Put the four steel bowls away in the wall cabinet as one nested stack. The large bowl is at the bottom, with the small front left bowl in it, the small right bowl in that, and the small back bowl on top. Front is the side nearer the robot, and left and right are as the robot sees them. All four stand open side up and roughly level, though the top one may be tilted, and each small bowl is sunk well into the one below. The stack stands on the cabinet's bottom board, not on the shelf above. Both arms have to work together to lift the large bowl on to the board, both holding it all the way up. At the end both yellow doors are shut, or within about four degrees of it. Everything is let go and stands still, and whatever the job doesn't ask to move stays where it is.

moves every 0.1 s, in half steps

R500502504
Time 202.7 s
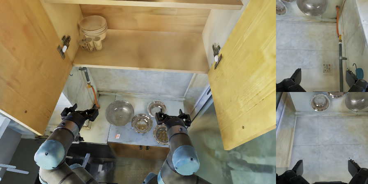C557 R538667336504555584400499506087 L436662340505551586400501506088

R503510512496498498500
R505522526492494496500
R506536540488490493500
R505550554483488491500
R502566566479486489500
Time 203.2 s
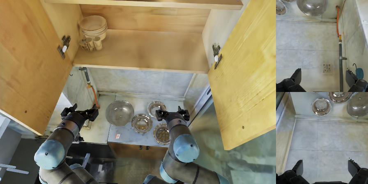C557 R539675343502562579400503500087 L436662340505551586400501506088

R496584576477484487500
R487602581475480483500
R475622584473476482500
R463640584471474478500
R450658579471472476500
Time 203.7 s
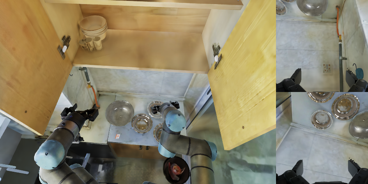C557 R534701362499577564403515481087 L436662340505551586400501506088

R438672570470470474500
R429684556470466474500
R420694541470466472500
R417700523472466470500
R414700505474466469500
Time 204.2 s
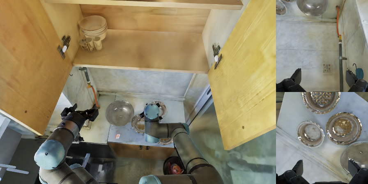C557 R519740371503589546415526455087 L436662340505551586400501506088

R419694489474466469500
R425684476476466471500
R434670466480468473500
R444654459485470477500
R455632456487476479500
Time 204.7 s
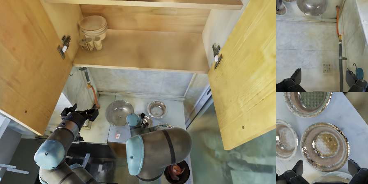C557 R501784365514594532439533428087 L436662340505551586400501506088

R466606460489480483500
R476576467491486486500
R485546481496490492500
R494520492498496496500
R498506500
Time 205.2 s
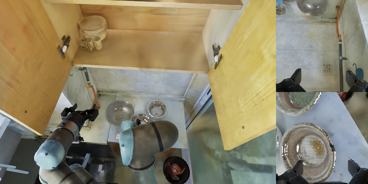C557 R497797359519594528448534422087 L436662340505551586400501506088

hold
hold
hold
hold
R500512500500500500460
R502524500500500500460
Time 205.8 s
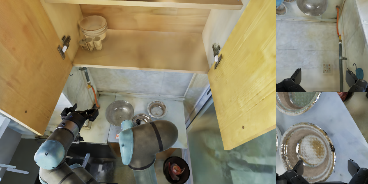C557 R497798359519594528448534422079 L436662340505551586400501506088

R502534500500500500460
R500534502500500500471
R500530502500500500486
R500528502
R500530500
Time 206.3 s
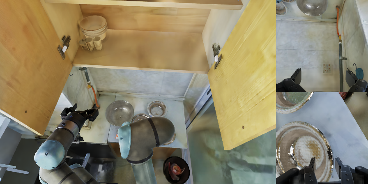C557 R497806359519594528448534422042 L436662340505551586400501506088

R500532502
R500532502
R502528502
R502518500500500500460
R502506500500500500460
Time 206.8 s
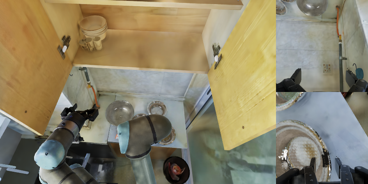C557 R497811359519594528448534422040 L436662340505551586400501506088

R500500500500500500460
R500500502500500500475
R500500500500500500486
R500500500500500500486
R500500500500500500486
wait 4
R506490498
R512480495
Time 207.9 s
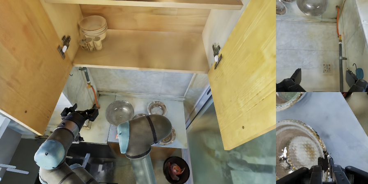C557 R498811359519594528448534422014 L436662340505551586400501506088

R516470493
R516470493
R516470493
R518470493
R516470495
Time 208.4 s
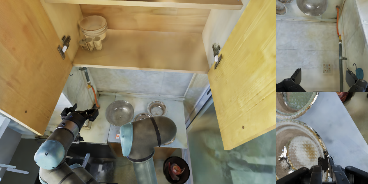C557 R502805357519594528448534422014 L436662340505551586400501506088

R512478495
R506476498
R502472500
R500464502
R500464502
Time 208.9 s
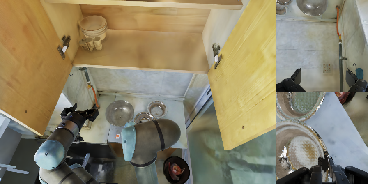C557 R503799357519594528448534422014 L436662340505551586400501506088

R500464500
R500466500
R500466500
R500466500
R500466500
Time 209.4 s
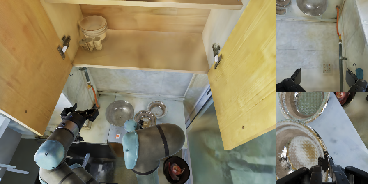C557 R503791357519594528448534422014 L436662340505551586400501506088

R500466500
R500464500
R500466500
R500478500
R500490500
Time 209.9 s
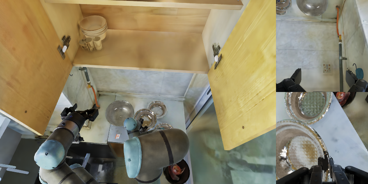C557 R503785357519594528448534422014 L436662340505551586400501506088

hold
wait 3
R477500515500490500490
R415502553500468500490
R337502592500442500490
R284502605500426500490
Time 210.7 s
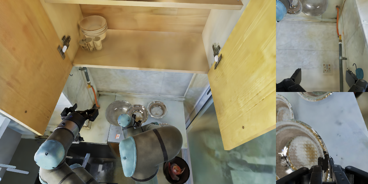C557 R484784368512594532467534412014 L436662340505551586400501506088

R285502585500428500490
R341502551500448500490
R423504520500474500490
R480504505500494500490
hold
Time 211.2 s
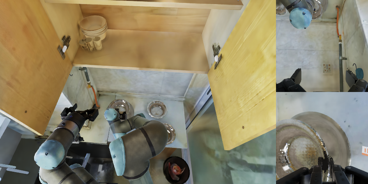C557 R459784377502594534494534406014 L436662340505551586400501506088

hold
hold
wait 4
R500512498496500500490
R500524498492500500490
R500534498488500501490
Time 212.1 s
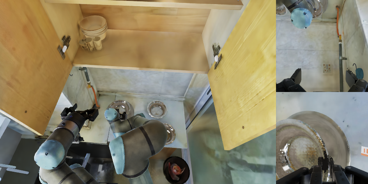C557 R459787377502595532494532405014 L436662340505551586400501506088

R500534500488500501490
R500534500488500501490
R500534500488500501490
R500530500490500501490
R500530498490498501490
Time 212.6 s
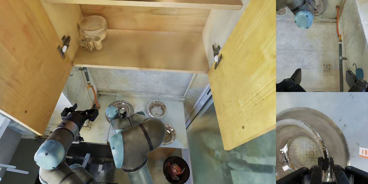C557 R459795377501597523494523403014 L436662340505551586400501506088

R502530498490498501490
R502534498490500501490
R500534500490500501490
R500534500488500501490
R500534500488500501490
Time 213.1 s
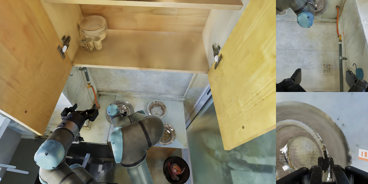C557 R459802377501599515494515401014 L436662340505551586400501506088

R502530498490500501490
R500524498
R502518500
R502516498
R502514496
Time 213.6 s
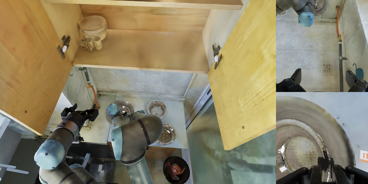C557 R459806377501599513494513401015 L436662340505551586400501506088

R502508496498500500514
R502506496498500500514
R502504498498500500514
R500502500500500500507
R500502500
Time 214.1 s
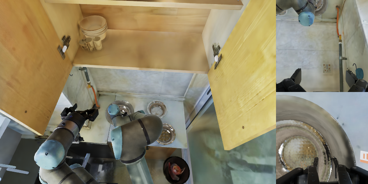C557 R459807377501599512494512401029 L436662340505551586400501506088

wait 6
R500488498
R500476498
R500464500
R500462502
R500462502
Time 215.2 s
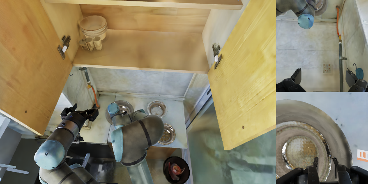C557 R459802376501599512494512401029 L436662340505551586400501506088

R500462502
R498462502
R500472502
R500474502
R500470502
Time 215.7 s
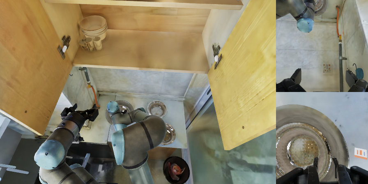C557 R459797376501599512494512401029 L436662340505551586400501506088

R500462502
R500460502
R500462502
R500462502
R500462502
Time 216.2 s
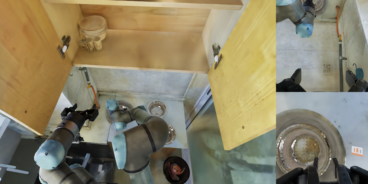C557 R459788376501599512494512401029 L436662340505551586400501506088

R498472502
R498484504
R498494504
R500494502
R500496502
R500496502
R500496502
hold
R520504501500506498500
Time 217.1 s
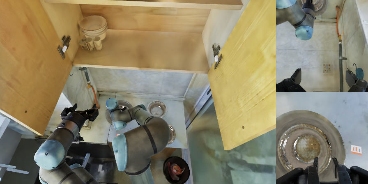C557 R459786377501599512494512401029 L436662340505551586400501506088

R574524496504526496500
R647548483508550494500
R710564460512574491500
R746564430515588489500
R755552399517596487500
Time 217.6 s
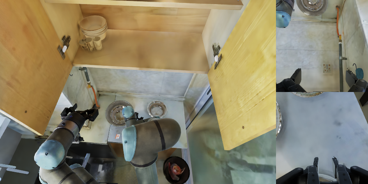C557 R499797368514598516449521416029 L436662340505551586400501506088

R737534376519594487500
R701516370517584489500
R654504383516568491500
R596498420510544493500
R542498464504520496500
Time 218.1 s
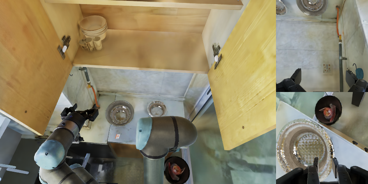C557 R536800344530594515416534457029 L436662340505551586400501506088

R510498491
hold
hold
hold
hold
R500512500500500500513
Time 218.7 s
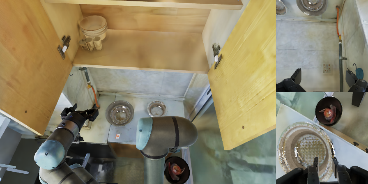C557 R536800343531594515416534458030 L436662340505551586400501506088

R500524500500500500513
R500534500500500500512
R500534500
R500534500
R500536500
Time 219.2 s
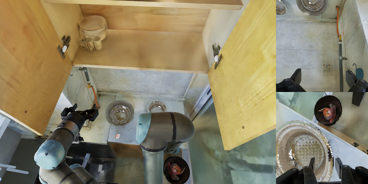C557 R536807344531594515416534458042 L436662340505551586400501506088

R500536500
R500532500
R500518500500500500460
R500508498500500500460
R500502498500500500460
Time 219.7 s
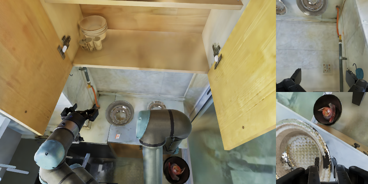C557 R536811344531594515416534458025 L436662340505551586400501506088

R500502498500500500475
R500502498500500500484
R500502498500500500484
R500502498500500500484
hold
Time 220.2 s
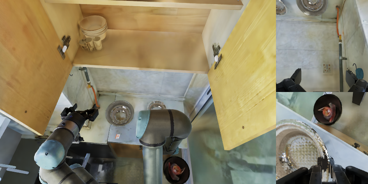C557 R536811344531594515416534458016 L436662340505551586400501506088

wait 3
R500488500
R500476500
R500466500
R500466502
R500464502
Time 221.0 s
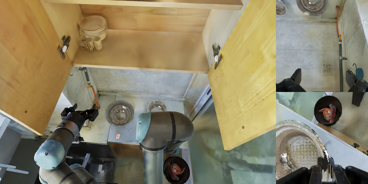C557 R536806343531594515416534458016 L436662340505551586400501506088

R500464504
R500464502
R500466502
R500464502
R500464504
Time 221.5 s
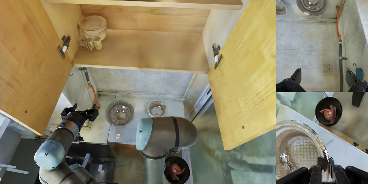C557 R536800343531594515416534458016 L436662340505551586400501506088

R500464502
R500466502
R500464502
R498464504
R498464502
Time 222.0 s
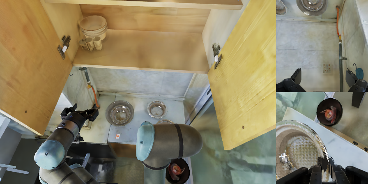C557 R536791343531594515416534458016 L436662340505551586400501506088

R500464502
R500464504
R500464502
R500478502
R500488504
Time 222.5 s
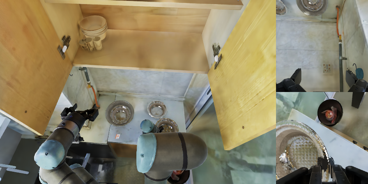C557 R536785343531594515416534458016 L436662340505551586400501506088

hold
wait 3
R489498515500492500490
R451500547500474502490
R395502588498450502490
R338502617498428502490
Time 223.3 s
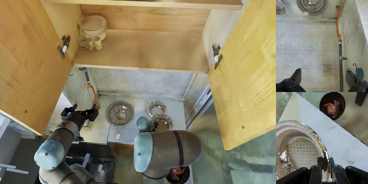C557 R524785354526594521426533442016 L436662340505551586400501506088

R291502628498412502490
R258502616500404502490
R245500595500406500490
R257500564502414498490
R298498538502432498490
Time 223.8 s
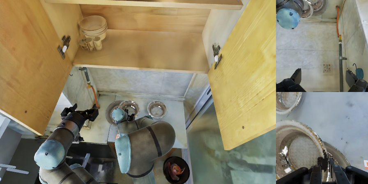C557 R471785376507594533481533408016 L436662340505551586400501506088

R367500516502456500490
R440500503500480500490
R486502501
hold
hold
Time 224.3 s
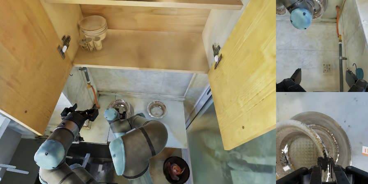C557 R459785377502594534494534406016 L436662340505551586400501506088

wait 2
R500512500
R500524500496500500490
R500532500
R500532500494500500490
R500534498494500500490
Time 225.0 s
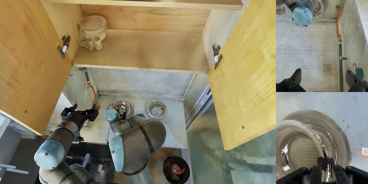C557 R459790377502595531494531405016 L436662340505551586400501506088

R500532500494500500490
R500532500494500500490
R500532500
R500532500494500500490
R500532500
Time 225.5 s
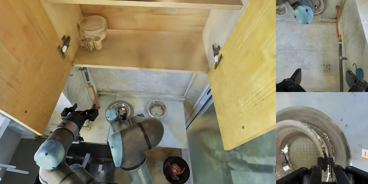C557 R459798377502596527494527404016 L436662340505551586400501506088

R500532500494500500490
R500532498494500500490
R500526500
R500520500
R500514500
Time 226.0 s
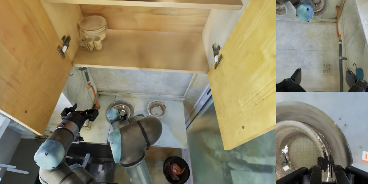C557 R459804377502597524494524403016 L436662340505551586400501506088

R500508502
R500504502502500500514
R500502502502500500514
R500500500500500500514
R500500498500500500505
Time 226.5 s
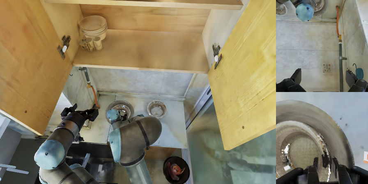C557 R459805377502597524494524403029 L436662340505551586400501506088

hold
hold
hold
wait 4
R500488500
R500476500
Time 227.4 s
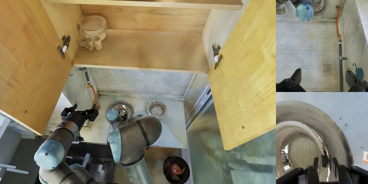C557 R459804377502597524494524403029 L436662340505551586400501506088

R500466500
R500466500
R500468500
R500468500
R500476500
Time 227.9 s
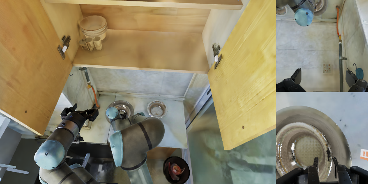C557 R459796377501597524494524403029 L436663340505551586400501506088

R500474500
R500474500
R500466500
R500468500
R500466500
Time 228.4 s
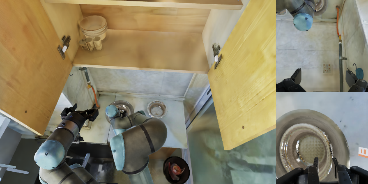C557 R459790377502597524494524403029 L436662340505551586400501506088

R500468500
R500474500
R500486500
hold
hold
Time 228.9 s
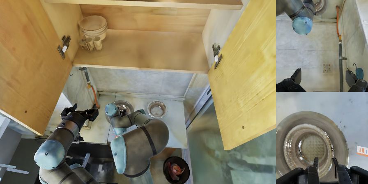C557 R459786377502597524494524403029 L436662340505551586400501506088

hold
R531508516500506500500
R613528550504524500500
R721550583508546498500
R803568587512562495500
R711546550508542498500
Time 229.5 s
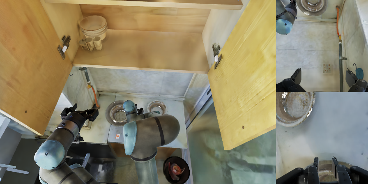C557 R498793390510595528468530410029 L436662340505551586400501506088

R710544526508542498500
R699538511506540498500
R709540506506542496500
R594520497502520498500
R524508497
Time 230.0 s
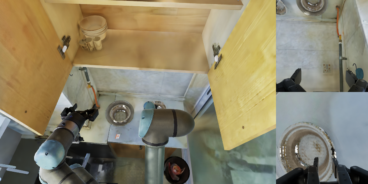C557 R533800392519594528448534422029 L436662340505551586400501506088

hold
hold
hold
R500514500500500500513
R500526500500500500513
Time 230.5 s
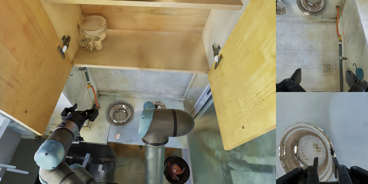C557 R533801392519594528448534422035 L436662340505551586400501506088

R500534500500500500512
R500534500
R500532500
R500532502
R500532502
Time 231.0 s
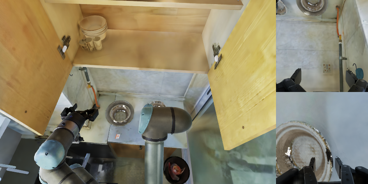C557 R533809392519594528448534422042 L436662340505551586400501506088

R500530502
R500518500502500500460
R500506500502500500460
R500500500500500500460
R500500500500500500475
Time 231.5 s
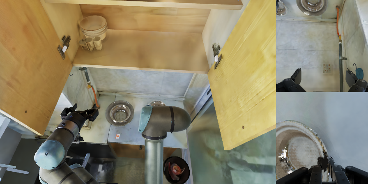C557 R533811392519594528448534422015 L436662340505551586400501506088

R500500500500500500485
R500500498500500500485
R500500500500500500485
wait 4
R500488500
R500476500
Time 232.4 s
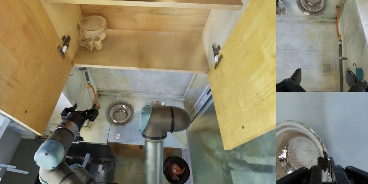C557 R533811392519594528448534422015 L436662340505551586400501506088

R500466500
R500464502
R500464502
R500464502
R500464502
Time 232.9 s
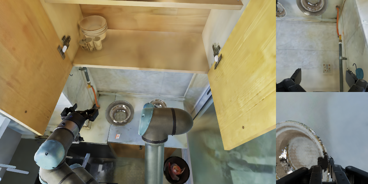C557 R533803392519594528448534422015 L436662340505551586400501506088

R500464502
R500464502
R500464502
R500464502
R500464502
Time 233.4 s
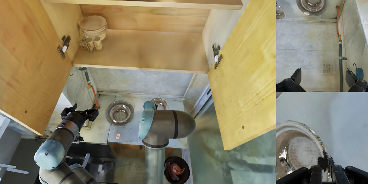C557 R533796392519594528448534422015 L436662340505551586400501506088

R500464502
R498464502
R498464502
R500464502
R502462502
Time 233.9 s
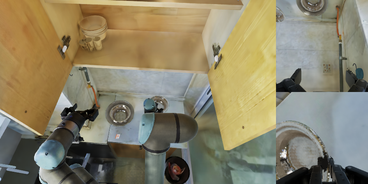C557 R532789392519594528448534422015 L436662340505551586400501506088

R502464502
R500476502
R500488502
R500496502
R500496502
R500496502
hold
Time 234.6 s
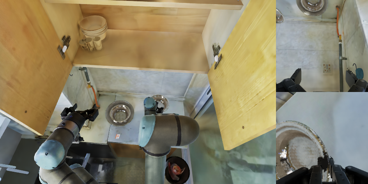C557 R532785392519594528448534422015 L436663340505551586400501506088

hold
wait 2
R470500502500490500490
R390500500500468500490
R285500490498438500490
R207504465498418500490
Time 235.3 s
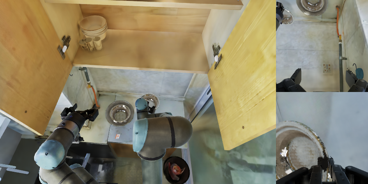C557 R508784392512594532468534412015 L436662340505551586400501506088

R298506468498442500490
R305506449500444500490
R316504440500446500490
R308504433500444500490
R414504465500474500490
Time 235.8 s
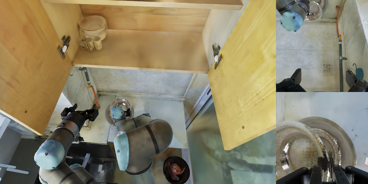C557 R464784380497594534509535407015 L436662340505551586400501506088

R479504489498494500490
R500504498
R502504498
hold
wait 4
R500514498
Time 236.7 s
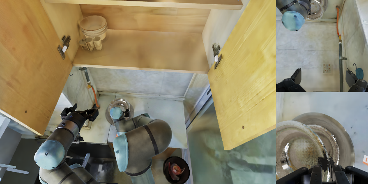C557 R463785379496594534510534406015 L436662340505551586400501506088

R500526498496500498490
R500534500494500498490
R500534502492500498490
R500534500494500500490
R500524500
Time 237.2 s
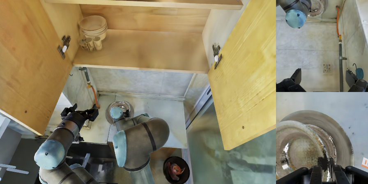C557 R463792379497596529511529405015 L436662340505551586400501506088

R498522500496500500490
R498524502496500500490
R500534502494500498490
R500534500494500498490
R500532502494500498490
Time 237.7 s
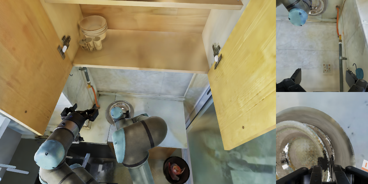C557 R463798379498597525511525404015 L436662340505551586400501506088

R500522500
R500518500
R498516500
R498514502
R498510502
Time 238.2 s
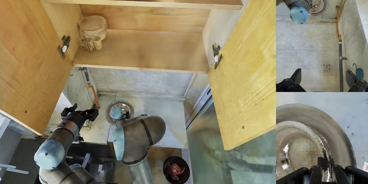C557 R463802379498597524511524404015 L436662340505551586400501506088

R498504502500500500514
R500502500500500500514
R500500502500500500514
R500500500500500500506
hold
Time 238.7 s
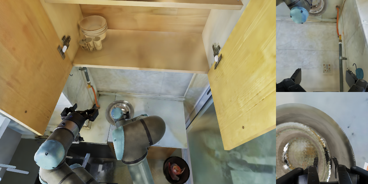C557 R463803379498597524511524404029 L436662340505551586400501506088

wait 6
R500488500
R500476500
R500464500
R500464500
R500464500
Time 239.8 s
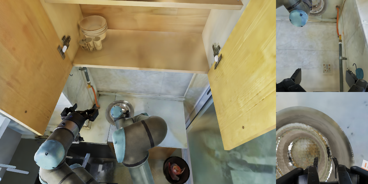C557 R463797379498597524511524404029 L436662340505551586400501506088

R500466500
R500464500
R500468498
R500480498
R500492498
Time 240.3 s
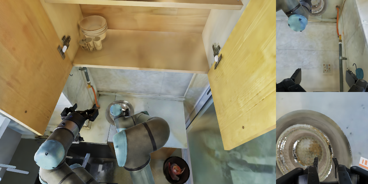C557 R463791379498597524511524404029 L436662340505551586400501506088

hold
hold
R502500502500502504500
R507506510501510512500
R515512521499524522500
R526520531500538532500
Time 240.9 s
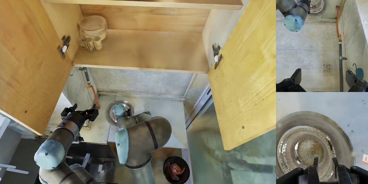C557 R464792381491596525500525403029 L436662340505551586400501506088

R534524536498548542500
R542524540499554550500
R549516543497558556500
R557508543496562562500
R562496538496562564500
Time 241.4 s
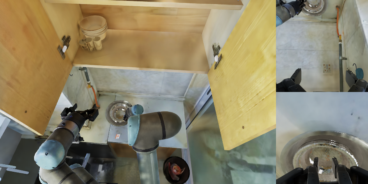C557 R474795391464587533450512414029 L436662340505551586400501506088

R568484532494560566500
R572474526494554566500
R573466518494550566500
R571462508493544560500
R566458498493536554500
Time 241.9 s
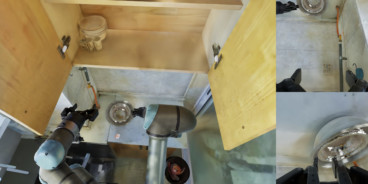C557 R490788395441564549423474442029 L436662340505551586400501506088

R558460495495528548500
R548466491496522540500
R535474490496516530500
R522484493497510518500
R510494495498504508500
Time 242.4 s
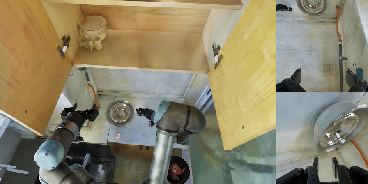C557 R499781394434550557425453454029 L436662340505551586400501506088

hold
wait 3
L502500504
L507502514
L514506527500496498500
L522512543500494498500
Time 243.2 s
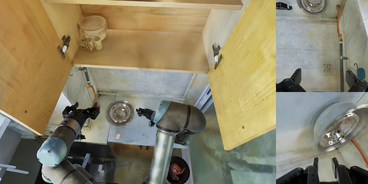C557 R499781394434549557425453454029 L437663344505551586400501505088

L531518558498490498500
L538526570498490498500
L543534582498488496500
L545542590500488496500
L548558597500486496500
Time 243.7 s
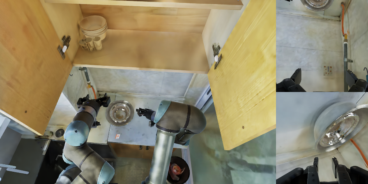C557 R499781394434549557425453454029 L447670361499552586400504496088

L548572599500486496500
L548588599500484496500
L544602598498484496500
L541616594500482496500
L535630588500482496500
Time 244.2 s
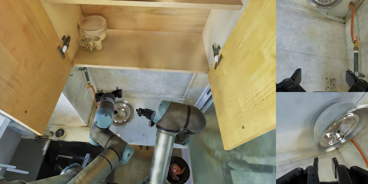C557 R499781394434549557425453454029 L456689381491552585401507485088

L529640580502480496500
L520652569502482496500
L509660556502482496500
L500666542502482496500
L490666529502482496500
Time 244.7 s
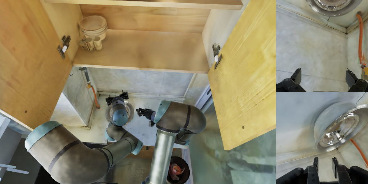C557 R499781394434549557425453454029 L460727397479551583405511470088

L481664515502482496500
L472660502502484496500
L465652492504484498500
L461642482504486498500
L456630474504486498500
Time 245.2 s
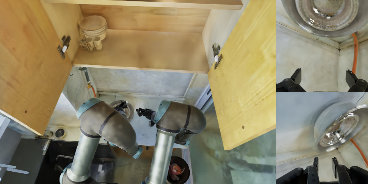C557 R499781394434549557425453454029 L454761397470549582410515458088

L456618468502488498500
L454604465502488498500
L458588464502490498500
L462572466502490498500
L468556472502492500500
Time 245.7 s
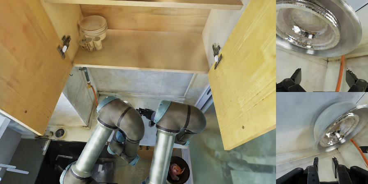C557 R499781394434549557425453454029 L445782389464549580414517451088

L475540477
L485524485
L494512492
L498504498
hold
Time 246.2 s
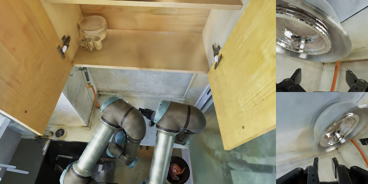C557 R499781394434549557425453454029 L442786387463548579415517450088

hold
hold
R494500500500514496500 L490500507500508496460
R490502501500526494500 L481500515498516494460
R488502501500528494500 L479502515498518494460
R488504501502528492500 L481502515498518494462
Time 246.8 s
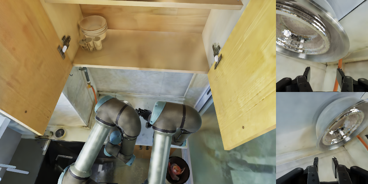C557 R498781394444551565418455465029 L439786389472550582412519458051

R486504501501532490500 L481502515500520494477
R486504499502528492500 L481502513498518494486
R488506501502530494500 L481504515498518494500
R488508501502532492500 L479504515498520494500
R488508501502528492500 L481502515500518496500
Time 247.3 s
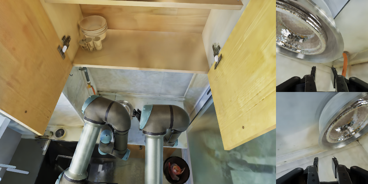C557 R495783394465554577409462486029 L435787392487552584407523471032

R490510501500528492500 L485506513498518494500
R488514501502532492500 L483510515498520494500
R486512501502528494500 L483508513498518494500
R490516501502524494500 L487508511500516496500
R492522500500522494500 L488514509498514496500
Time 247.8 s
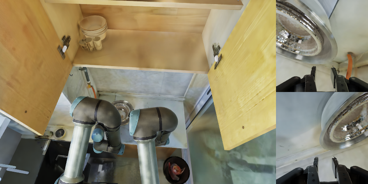C557 R493786394485555582406467505029 L432789395501554584405527484032

R488530499502528492500 L485518513498518494500
R492520500502520496500 L490514509498512496500
R492520500502512498500 L494516504498508498500
R494522502 L498518502
R492532500500504498500 L498524504500504498500
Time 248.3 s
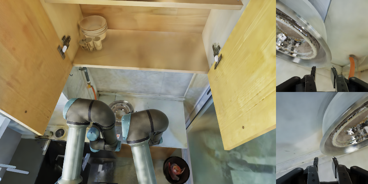C557 R491792394497555583406470516029 L430793397508555583405529491033

R492530500500506498500 L498524504
R492530500500506498500 L498522504500504498500
R492530502 L500524502
R494528502 L502526500
R494524500 L506526500
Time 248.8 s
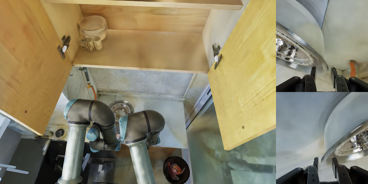C557 R489799394500555583406471519029 L430798397510555583405529493033

R494522500 L506522500
R494518500 L506518502
R496510502502502500471 L502510500500500500468
R500502502502502500471 L502504500500500500468
R500498502500500500473 L500500500500500500468
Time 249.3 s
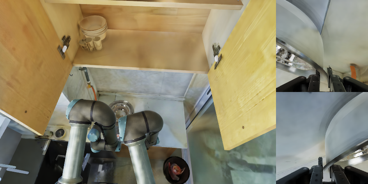C557 R489802394500555584406471519013 L430801397510555583405529493016

R500498500500500500487 L502500500500500500484
R500498500500500500487 L502500500500500500485
R500498500500500500487 L502500500500500500485
hold
hold
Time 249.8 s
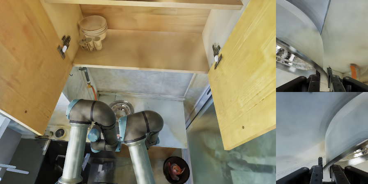C557 R489802394500555583406471519013 L430801397510555583405529492015

hold
hold
R500486498 L502488498
R502474498 L504476496
R504464496 L504466496
R504466496 L506466496
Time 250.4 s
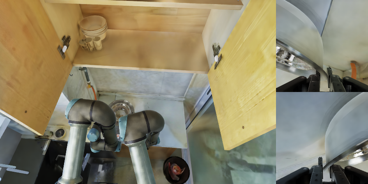C557 R489798393500555583406471519013 L431797397510555583405529492015

R504466496 L506466496
R504470498 L504468496
R502480500 L504480500
R500492500 L502492500
hold
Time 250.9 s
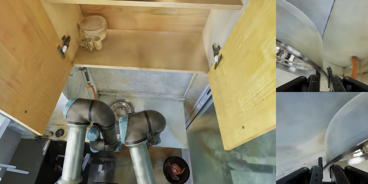C557 R490793393500555583406471519013 L432792396510555583405529492015

hold
R504488500 L504488502
R508476500 L508476500
R510470505 L512470507
R511474511500502500490 L513472513
R511476515 L513474519
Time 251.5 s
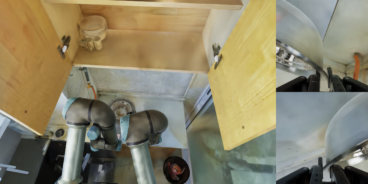C557 R492789394501555583406471520013 L433788397510555583405529492015

R511476515 L513474519500502500490
R513476515 L515474521
R515478515 L517476521
R517478517500502500490 L519476521
R515478517 L517476521500502500490
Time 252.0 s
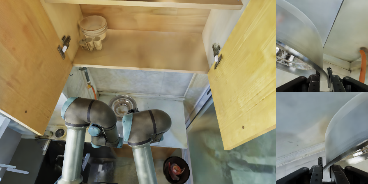C557 R495784397501555583406471521013 L437783401511555583405529493015

R515478517 L517476521
R517476511 L519474515
R520476507 L523474509
R520476505 L522472505
R520478505 L522474505
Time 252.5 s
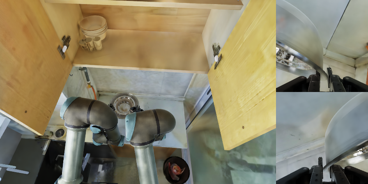C557 R499779399502555583407471521013 L441778404512555582405529494015

R520478499 L522474499
R522478495 L524474495
R520476493 L522474491
R520476493 L522474493
R520476493500498500490 L522474491
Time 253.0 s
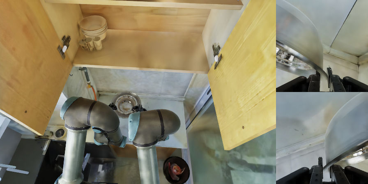C557 R504773398502555583407471521013 L446772402511555582405529494015

R522478493 L522476491500498500490
R520478491 L521476489
R519478489 L519476487
R517476487500498502490 L519474485
R517476487 L519474485
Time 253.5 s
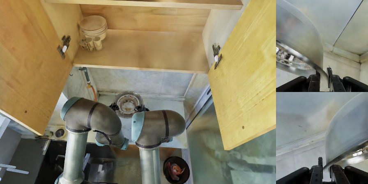C557 R508769396501555583406471520013 L450768400511555583405529493015

R517476487 L519474485
R517476489 L517476485502498500490
R517476489502498500490 L519476485
R517480489 L517478487
R515478487 L517476485
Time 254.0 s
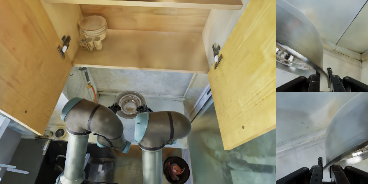C557 R513763393499555584406470519013 L454762396510555583405529492015

R515478485 L515476485
R515476485 L517474483
R515478485500498500490 L517474483500498500490
R515478485 L517474483
R515478485 L517476483
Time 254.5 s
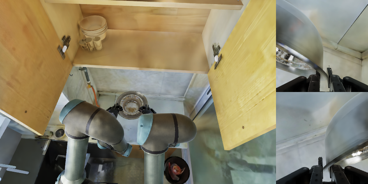C557 R516758390499555584406470518013 L458757392509555583405529491015

R515476483 L515476483
R513478485 L515476483
R513478485500498500490 L513474483
R511478485 L513474483
R513476483 L513474481
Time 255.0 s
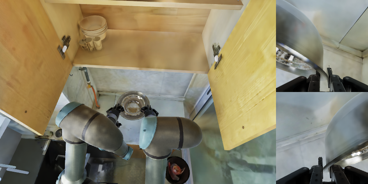C557 R519752386498555584406470517013 L461751388509555583405529491015

R513476483 L513474481500498500490
R513476483 L513474481
R513476483 L513474483
R513476483 L513474483
R511478483498498500490 L513476483
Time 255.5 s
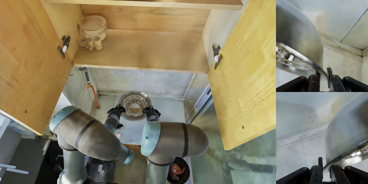C557 R522747382498555584406470517013 L464746384508555583405529490015

R509478483 L511476483
R509476483 L509474483
R509474483 L509472483
R509474483 L509472481
R509476483 L509474481
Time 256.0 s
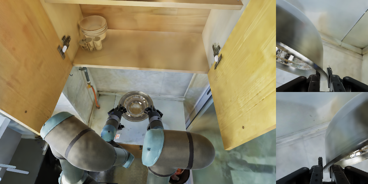C557 R524741378497555583406470517013 L466740380508555583405529490015

R509476481 L509474481
R511474481 L511472481
R509476483 L509474483
R507476484 L507474484
R507476484 L507474484
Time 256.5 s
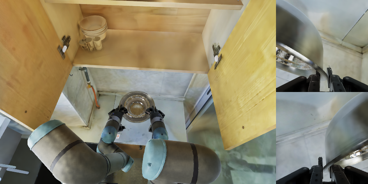C557 R526735374498555583406470517013 L468734376508555583405529490015

R507474484 L507472484
R507474484 L507472484
R505474484 L505472484
R505472482 L505470482
R505474482 L505470484
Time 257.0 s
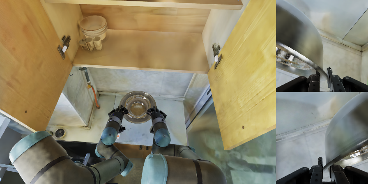C557 R528729371498555583406470517013 L469728372508555583405529490015

R507476484 L507474484
R505476484 L505474486
R503476484 L503474486
R503474484 L503470486
R503474484 L503472484
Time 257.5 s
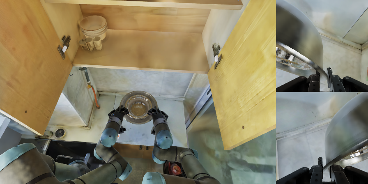C557 R529723367498555583406470517013 L470722369508555583405529490015

R503472482 L503470484
R503474482 L503470484
R503474482500502500490 L503470486
R503476484 L503472486
R503474484 L503472488
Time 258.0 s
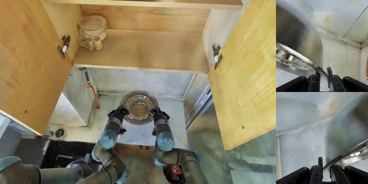C557 R530717363498555583406471518013 L471716365508555583405529490015

R503474484 L501470488
R501472484 L501468488500502500490
R501474484 L501466486
R503474484 L501468486
R503472486 L503468486
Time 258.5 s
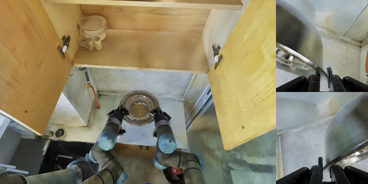C557 R530710359498555583406470518013 L472710362509555583405529491015

R503472486 L503468488
R501474486500502500490 L501470490
R501474486 L501470490
R501474486 L499468488502502500490
R501470486 L501466488
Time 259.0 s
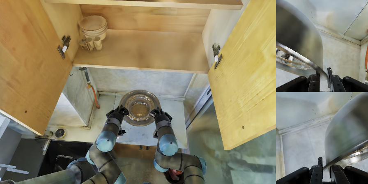C557 R530704356499555583406470518013 L472704359509555583405529492015

R501470486 L501466488
R501470486500502500490 L501468488
R501470486 L499468488
R501472486 L499468488
R501474488 L499468488500502498490
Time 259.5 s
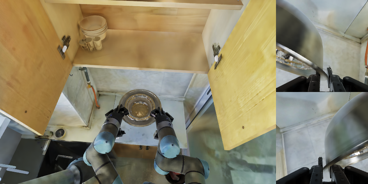C557 R530698352500555583406470519013 L472697356510555583404529493015

R499474488 L499468488
R501472488500502500490 L499468490
R501470486 L499466490
R501470486 L499468490
R499470486 L499466488
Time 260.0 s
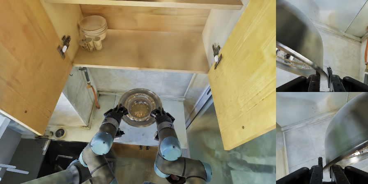C557 R530691349501555583407470520013 L472691353511555583405529493015

R499470488 L497466490500502500490
R499470488500502500490 L497466488
R499472488 L499468490
R501470488 L499468490
R499470488 L499468490
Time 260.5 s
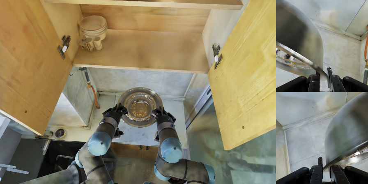C557 R530685346501555583407470521013 L472684351512555582404529494015

R499468488 L497466490
R499470488500502500490 L497466490502502500490
R499468488 L497466490
R499470488 L497466490
R499468488 L497466490
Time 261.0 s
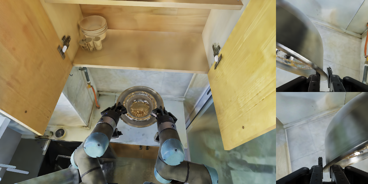C557 R530678343502555583407470522013 L472677348513555583404529496015

R499472490 L498468492
R499470490500502500490 L498468492
R499470490 L498468492500502500490
R499468490 L498466492
R499470490 L498466492
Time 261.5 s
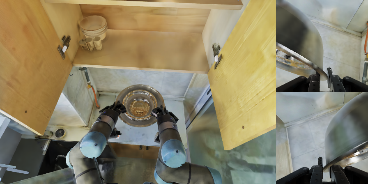C557 R530671341503555583407470523013 L472670347514555582404529497015

R499468490 L498466492
R499468490500502500490 L498464492
R499468490 L498464492
R499472490 L498468494
R500472492 L498468494500502498490
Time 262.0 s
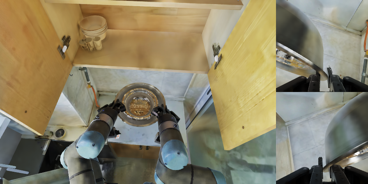C557 R530665339504555583407470524013 L472664345514555582404528497015

R498470494 L496466496
R500466494500502500490 L496464494
R500468492 L498466494
R500468492 L498466494
R500468492 L498466496
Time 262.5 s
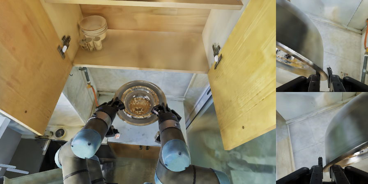C557 R529657337505555583408470525013 L472656343515555582404529498015

R500466494 L496464496502502500490
R500468494 L498466496
R500468496500502498490 L498466498
R500468496 L498466498
R500468498 L498464500
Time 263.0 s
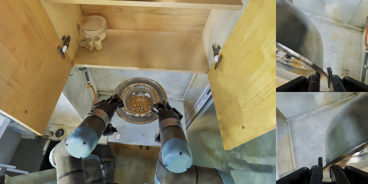C557 R529650335506555583408471525013 L472649343516555582404529499015

R500470498 L498466500
R500468498 L498466500500502500490
R500468498500502502490 L498466500
R500468498 L498464500
R500470498 L498468500
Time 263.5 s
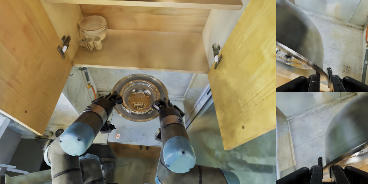C557 R529642334506555583408470526013 L472641342517555582404529500015

R500470500 L498468502
R500470504 L496468504
R500468506500502500490 L496466506
R500468504 L496466506500502500490
R500468504 L498466506
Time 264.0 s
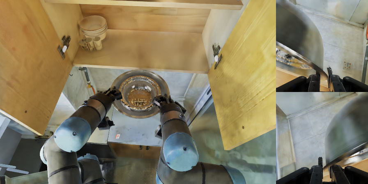C557 R529636335507555583408470527013 L472635343517555582404529500015

R500468504 L498466506
R500470506 L498466506
R502472508500502500490 L499468510
R501472512 L499470514
R501472514 L499470516
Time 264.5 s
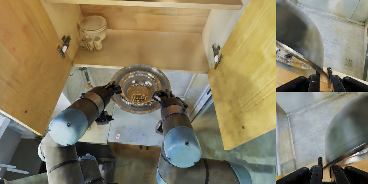C557 R529628336507554584408470527013 L472627345518555582404529501015

R501472514 L497468514500502500490
R501470512498502500490 L499468514
R501472512 L499470514
R503474516 L499472518
R503478520 L499476522
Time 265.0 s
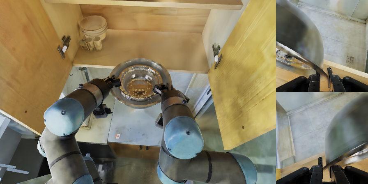C557 R529622339508555583409471528013 L472621349519555581404529502015

R501478524 L499476526
R501478524500502500490 L498476526502500500490
R501480522 L497476524
R501482524 L499480526
R503484526 L500482528500502500490
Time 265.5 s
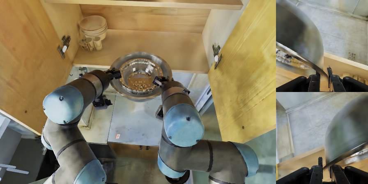C557 R529617344509555583409471529013 L472616354519555581404529503015

R502486530 L500484532
R502486530500502500490 L500484530
R502486530 L498484530
R503486526 L500484528
R504490528 L500488530
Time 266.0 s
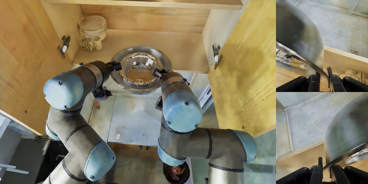C557 R530614350510555583409471530013 L473613361520555581404529504015

R504492530 L500490532
R502494532500502500490 L498492534500500500490
R502492532 L498490534
R502492532 L498492534
R504494532 L500492534
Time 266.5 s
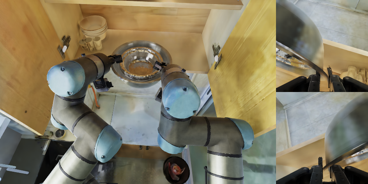C557 R530613357510555583409471531013 L474612368521555581405529505015

R502494532 L500492534500502500490
R502494530 L500492530
R502494530500502500490 L500494530
R504496530 L500496530
R504498534 L500496534
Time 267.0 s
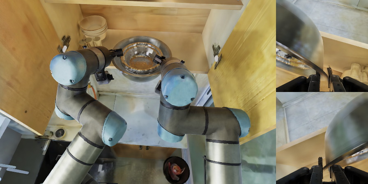C557 R531612364511555583410471532013 L474611375522555580405529506015

R502498534 L500496534
R502498534 L500496534
R502498532 L500496534
R502498532500502500490 L500498534
R502498532 L500498532502502500490
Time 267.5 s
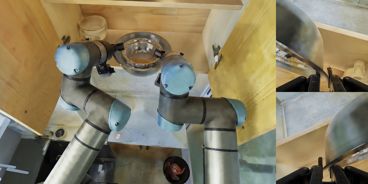C557 R531612371512555582410471532013 L475611383522555580405529506015

R502498532 L498498532
R502500532 L500498532
R502500534 L500498534
R502500534 L500498534
R502500534 L500498534
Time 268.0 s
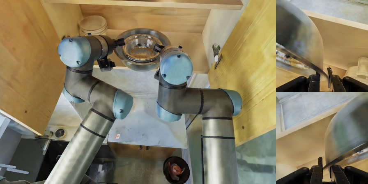C557 R532612378512555582410471533013 L475611390523555581405529507015

R502500532 L500498534
R502500532 L500498534
R502500532502502500490 L500498532
R502500532 L500498532
R502500534 L500500532
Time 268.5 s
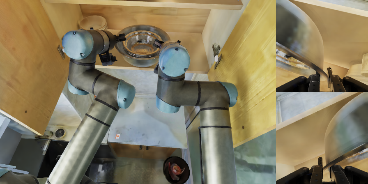C557 R532612385513555583410471533013 L476611397523555581405529507015

R502500534 L500498534
R502502534 L500500534
R502502534 L500498534
R502502534 L500500534500502500490
R502500534 L498498534
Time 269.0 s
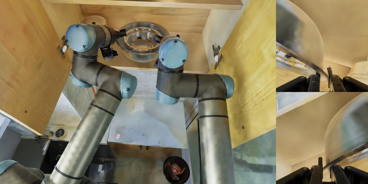C557 R533612392513555583410471533013 L476611405523555580405529507015

R502500534 L498500532
R502502534 L498500532
R502504534 L500502534
R502504534 L500502534
R502504534 L500502534
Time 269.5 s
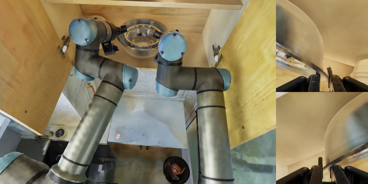C557 R533613399513555583410471533013 L477612412523555580405529508015

R502504534 L498502532
R502510532 L498508530
R502514528 L498512528
R501512518 L499510518
R501508510 L499506510
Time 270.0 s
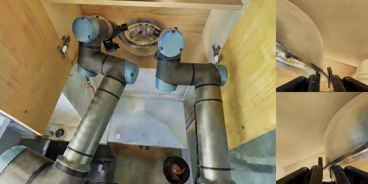C557 R534615405513555583410471533013 L477614418524555580405529508015

R500504504 L496502502
R500510504 L496508502
R500514504 L496512502
R498512504498500500517 L496510502500500500515
R500504502500500500517 L496502500500500500515
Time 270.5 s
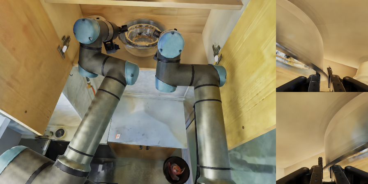C557 R534616405513555583410471533017 L477615418524555580405529508019

R500500502500500500517 L496498500500498500515
R502502502500500500508 L498498500500498500507
hold
hold
hold
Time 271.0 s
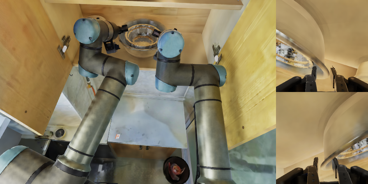C557 R534616405513555583410471533030 L477615418523555580405530507030

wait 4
R500492494 L496490492
R499482486 L493482486
R499474478 L491474480
R499470476 L491476480
R499472478 L491474480
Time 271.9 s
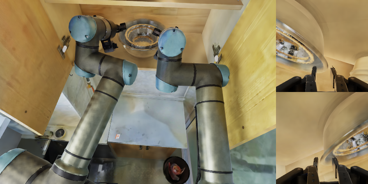C557 R534612402513555583410471533030 L475611415523555580405529507030

R499472478 L493474480
R499474480 L493476482
R499484486 L497486490
R500492494 L500496496
hold
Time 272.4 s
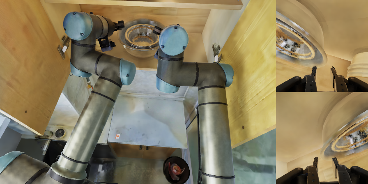C557 R533609400513555583410471533030 L474607412523555580405530507030

hold
hold
R503498486502502500500 L497500490502502502500
R505496476504502498500 L493498478504502502500
R506496468506502496500 L490496469506502502500
R506496470506500496500 L490498469506500500500
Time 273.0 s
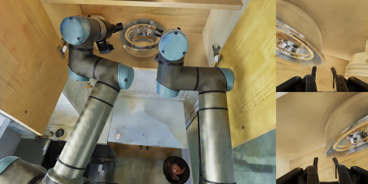C557 R534608395514553584410471533030 L473607408523553582405529509030

R506496468 L492498470506500500500
R506496468504500498500 L492498470506500500500
R506496470506500498500 L492496470506502502500
R506502474508502496470 L488502471508502502470
R508506473510504493470 L488506473510500499470
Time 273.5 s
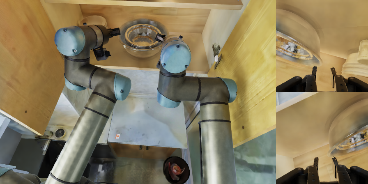C557 R536608389516549586410472532021 L470606402523548584405528511021

R506510474510506493471 L486510473512498499471
R506508474510506493487 L488508473514498499487
R507508476510506493500 L486508473514500499500
R508508473510506493500 L486508473512500499500
R506510474510506493500 L486508473512500499500
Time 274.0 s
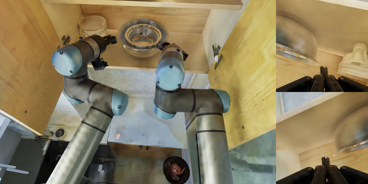C557 R538610383522541588410474535000 L467608395523539589405528512000

R507512476510508493500 L484512473512498499500
R507516480512510493500 L487516475514498499500
R507518480512512493500 L487516477514498497500
R507518480512512493500 L487516477516498497500
R507516480510510493500 L487516477516498497500
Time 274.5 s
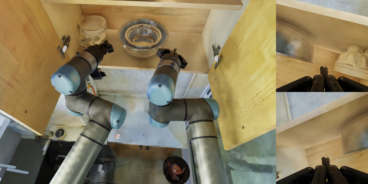C557 R539613378532532589411476540000 L463611390522528593405528514000

R505512486508508496500 L489514483512498499500
R505514486508508496500 L489514485510498499500
R505516486510508493500 L487516483512498499500
R509524483510508491500 L485520479514496497500
R509520483510508491500 L485520479514496497500
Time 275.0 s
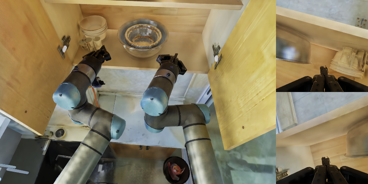C557 R541617375539524589413478544000 L460615385520518596405528515000

R509522483510510493500 L487520481514496497500
R507518486510510493500 L487518483512498499500
R509520487508508494500 L487518483512498499500
R511520487508504492500 L485518483512498499500
R511522485508504492500 L483520483514496499500
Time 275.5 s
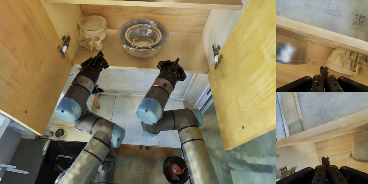C557 R543621371545515588414479547000 L457619381518508598405528515000

R513524485510504491500 L485520483512496499500
R513522485510506493500 L485522481512498499500
R513524485508504494500 L483522481512498497500
R511520487508504494500 L485520483512498499500
R513522487506502494500 L483518485512496499500
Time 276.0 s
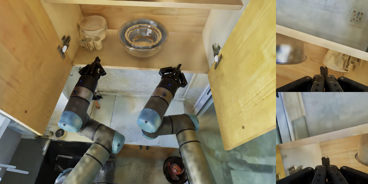C557 R546625368548506587415481548000 L453623377516498599405527516000

R517520487508500494500 L483520485510498499500
R519522485506498494500 L481522485510498499500
R519520485508498494500 L481524485510498501500
R517520485508498494500 L481522485510498501500
R519520485508498494500 L481522485510498499500
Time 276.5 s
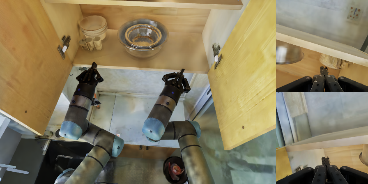C557 R550630365547499588413483547000 L449627373514490598405526516000

R517522485506498492500 L481522485510498499500
R517520485506498494500 L483522485510496501500
R519520485506496494500 L479522485508498502500
R521518487508496496500 L479522487508498502500
R523518485508494494500 L477522487508498502500
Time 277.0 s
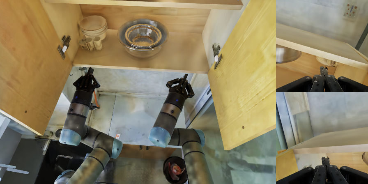C557 R554634362545492589411485543000 L444632370512482598404525517000

R521518487506494494500 L479522487508498502500
R523520485506494494500 L477520487508498502500
R523518485506496494500 L477522489508498502500
R523518485508496496500 L477522489508498502500
R521516487506494496500 L479522489508498502500
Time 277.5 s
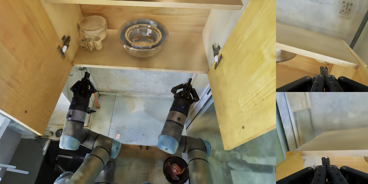C557 R560638359541486590409487539000 L439636367511475596404523517000

R521516487506494496500 L479520489508500502500
R523514487506494494500 L477518489508500502500
R523516487508496494500 L473518490506500502500
R525516487508496496500 L473520492506498504500
R525516487506496496500 L475520491506498504500
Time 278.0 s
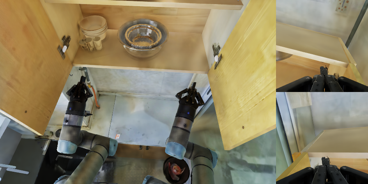C557 R565642356536479591407489535000 L433640364511470595404520517000

R525516489506494496500 L475520491508498504500
R523514487506494496500 L475520489508500502500
R521516489506496496500 L475518491506500502500
R523514489506498496500 L476518493506500502500
R524514491508498496500 L474516494506500504500
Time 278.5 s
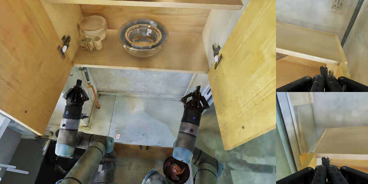C557 R570645353532473591405492531000 L428643362511464593403517518000

R527512488508498496500 L472518494508500504500
R525514489506496496500 L472516494508500504500
R525512489506498496500 L472516496508500502500
R525514489506498496500 L472514496506500502500
R525514489508498496500 L472514496506500502500
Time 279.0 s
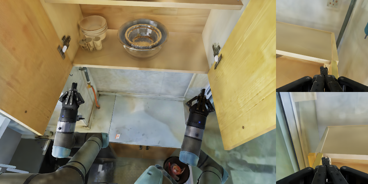C557 R576647350529467590404494529000 L421647361512459590403514519000

R523512489506496498500 L474514496506500504500
R524510491508498498500 L474512496508500504500
R525508491508500496500 L472510496508498504500
R527510490508500496500 L470510496508498502500
R527506488508500496500 L470512496506500504500
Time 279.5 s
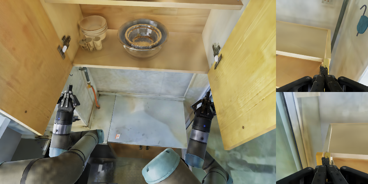C557 R582649348527461588404495528000 L415649359512454588402511519000

R527506488508500496500 L470512494506500504500
R527506488508500496500 L468510494508500504500
R527508488508498496500 L468510496508500502500
R525508489508498496500 L470510498508500502500
R525504489508500496500 L472508496506500504500
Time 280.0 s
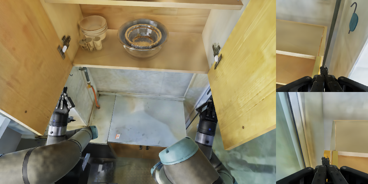C557 R588651345525455585404497527000 L408652358513449585402508520000

R525500489508502496500 L470504494508498504500
R527498486510502495500 L468500494508498504500
R529498486510500495500 L468500494508498502500
R527498486510500495500 L470500494508500504500
R525490487508500496500 L472494494508498504500
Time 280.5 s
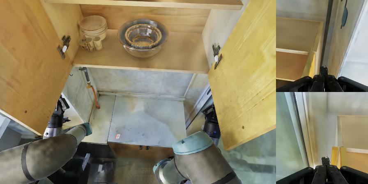C557 R594650342524448582404499528000 L401651356514444581402504519000

R521486485510502495500 L476486493508498504500
R521480485510502497500 L477480491508496502500
R521482485510502497500 L477480491508498502500
R515478487508502498500 L486476493506498502500
R509476487506502498500 L492472492504498502500
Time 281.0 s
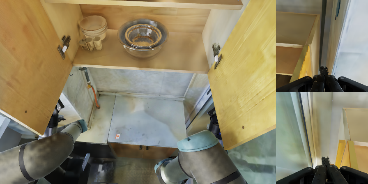C557 R598646339524442578404500529000 L397647355513439578402501517000

R503472488506500498500 L500468492
R503472488506500498500 L497468490504496500500
R501472488506500498500 L497468490
R501472488506502498500 L498470492504496500500
R497474490 L506470494
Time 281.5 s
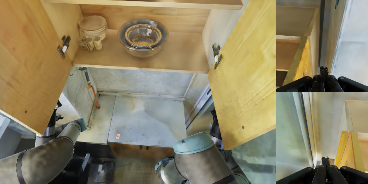C557 R599640337523438575405501530000 L396640352511437577401501515000

R492476492504500500500 L512472493504496502500
R488476493 L518472493
R488476493504500500500 L516474493
R492484496 L510482495
R496494498 L504494498
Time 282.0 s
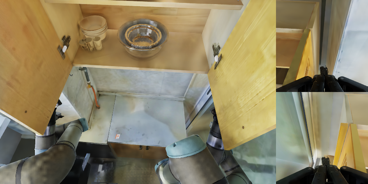C557 R597635335523436574405500530000 L399634351511436576401500514000

hold
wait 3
R488500499 L512500497
R478498497500498502500 L524498495
R468496496 L534494492498498500500
R470496496498498502500 L532494492
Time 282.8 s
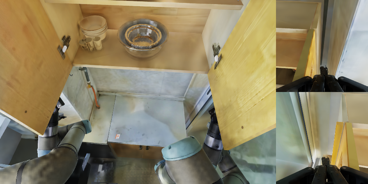C557 R594635335523437574404499529000 L402634350510437577401500513000

R468496496 L532494492
R470496498498498500500 L532494492
R470498500498496500500 L532498494498500500500
R468500500496496500500 L532498496496500500500
R466502502496496500500 L534498496
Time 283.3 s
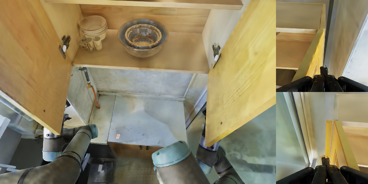C557 R587634334521438575404500527000 L409634349510438578401500513000

R466500502496498500500 L534498496496500500500
R468500502496496500500 L534498496
R468500500 L532500498496500500500
R468500502496496502500 L534498498
R468500502 L532500496496500500500
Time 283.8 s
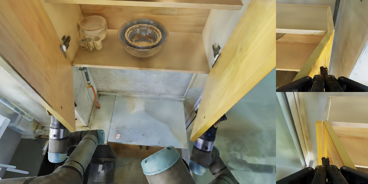C557 R579635335520441578403500524000 L418634348510440580401500513000

R468498504496496502500 L532498498
R468500506 L528500498496500500500
R468500508496496500500 L528498500
R468502508 L526500499496500502500
R468500508496498500500 L528498500
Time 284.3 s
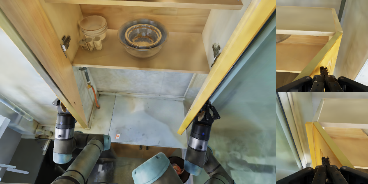C557 R571635336518443580402500522000 L424634348510443581401500513000

R466500508496498500500 L528500500496500500500
R468500506496496500500 L530500500
R470500506 L526500501496500500500
R472500508498496502500 L526498502
R471500510496498502500 L528498504496500500500
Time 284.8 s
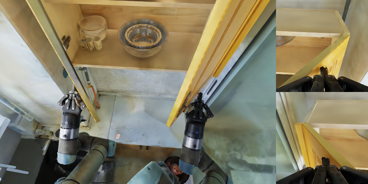C557 R565634338516444581402500520000 L429634349510445583401500513000

R471502512496496502500 L532500506496500500500
R467500512496496500500 L532500506
R469500512 L532500506496500502500
R469500512496498500500 L534500506
R471500512496498500500 L532500506496500500500
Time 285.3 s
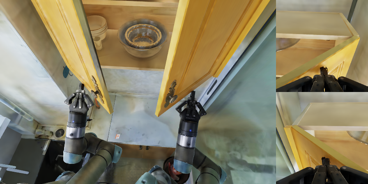C557 R557635341515447584401500517000 L438634350511447584401500513000

R473500512496496500500 L530500506496502500500
R475500513496496500500 L529500508
R475500517 L529500512496500500500
R473500520496498500500 L531500516
R473500522496496500500 L529498516496500500500
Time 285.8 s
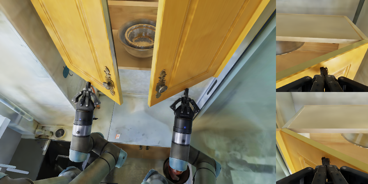C557 R551635344513450585401500515000 L444634353511450586401500513000

R475500519 L529498516
R475500521496496500500 L531498516496500500500
R475500519 L529498516
R477500519496498500500 L527498514496500500500
R477502523496498500500 L525498517
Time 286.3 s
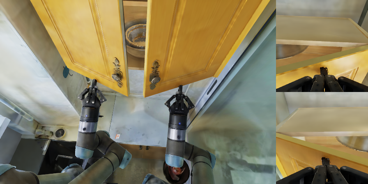C557 R545635348511452587401500512000 L451634356511452587401500513000

R481502525 L525498521496500500500
R482502529496496500500 L523498525
R484500529 L521500525496500500500
R484500529496496500500 L521500525
R482500529 L521500525496500502500
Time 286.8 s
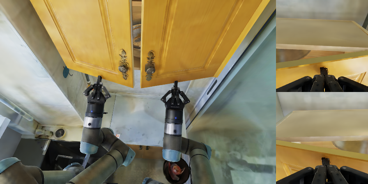C557 R541635354509454588400500510000 L456634361511454588401500513000

R484500529496496500500 L524500527
R484502527 L521500525
R488502529496498500500 L520498527498500500500
R488502531496498500500 L516498527
R492500529 L513498525496500500500
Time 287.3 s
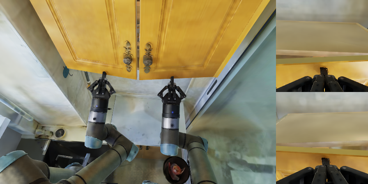C557 R538635361507456590400500508000 L460634367512456589401499513000

R495500522498496500500 L509500520
R497500518498498500500 L507498516496500500500
R499500516 L503498514
R499502514 L503498514
R501502510 L501498510
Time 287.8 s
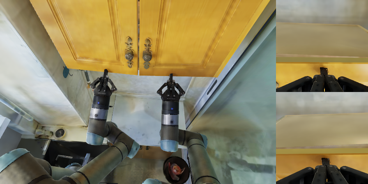C557 R537635364506457590400500506000 L461634371512458590401499513000

R500500508 L502498508
R500500504
hold
R500494492498500500540 L500492492500500500540
R499486482498500500540 L499486482500500500540
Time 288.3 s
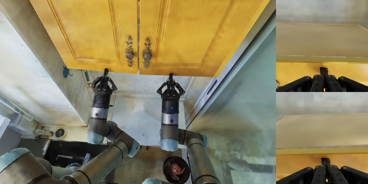C557 R537634364506458590400500506008 L461633371512458590401500513007

R499480474500500500540 L498480472500500500540
R499480474500500500540 L498480472500500500540
R499480474500500500540 L498478472500500500540
R499480474500500500540 L499480474500500500540
R499482474500500500537 L499480474500500500537
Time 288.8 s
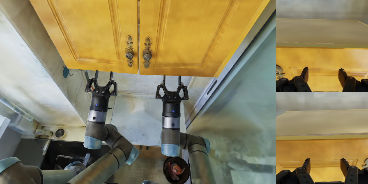C557 R537630358506458590400500506068 L461629365512458590401500513069

R499484476500500500525 L499482476500500500524
R499482476500500500514 L499482476500500500512
R499482476 L499482476
R499480474 L499480474
R499482474 L498480472
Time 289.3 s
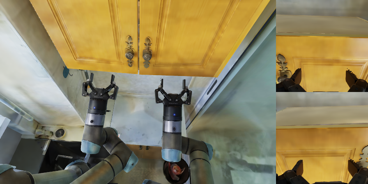C557 R536625353506458590400500506087 L461624359512458590401500513087

R499480474 L498480472
R499480474 L499480474
R499480474 L499480474
R499484478 L499484476
R499490486 L499490484
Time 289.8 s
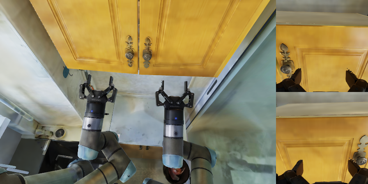C557 R536621347506457590400500506087 L460620353512458590401500513087

R500498496 L500496494
hold
hold
hold
hold
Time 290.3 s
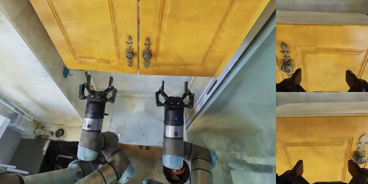C557 R536621347506458590400500506087 L460620353512458590401500513087

hold
hold
hold
hold
hold
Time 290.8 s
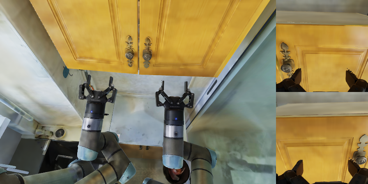C557 R536621347506458590400500506087 L460620353512458590401500513087

hold
hold
hold
hold
hold
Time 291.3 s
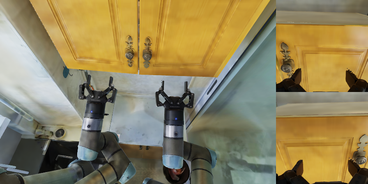C557 R536621347506458590400500506087 L460620353512458590401500513087

done
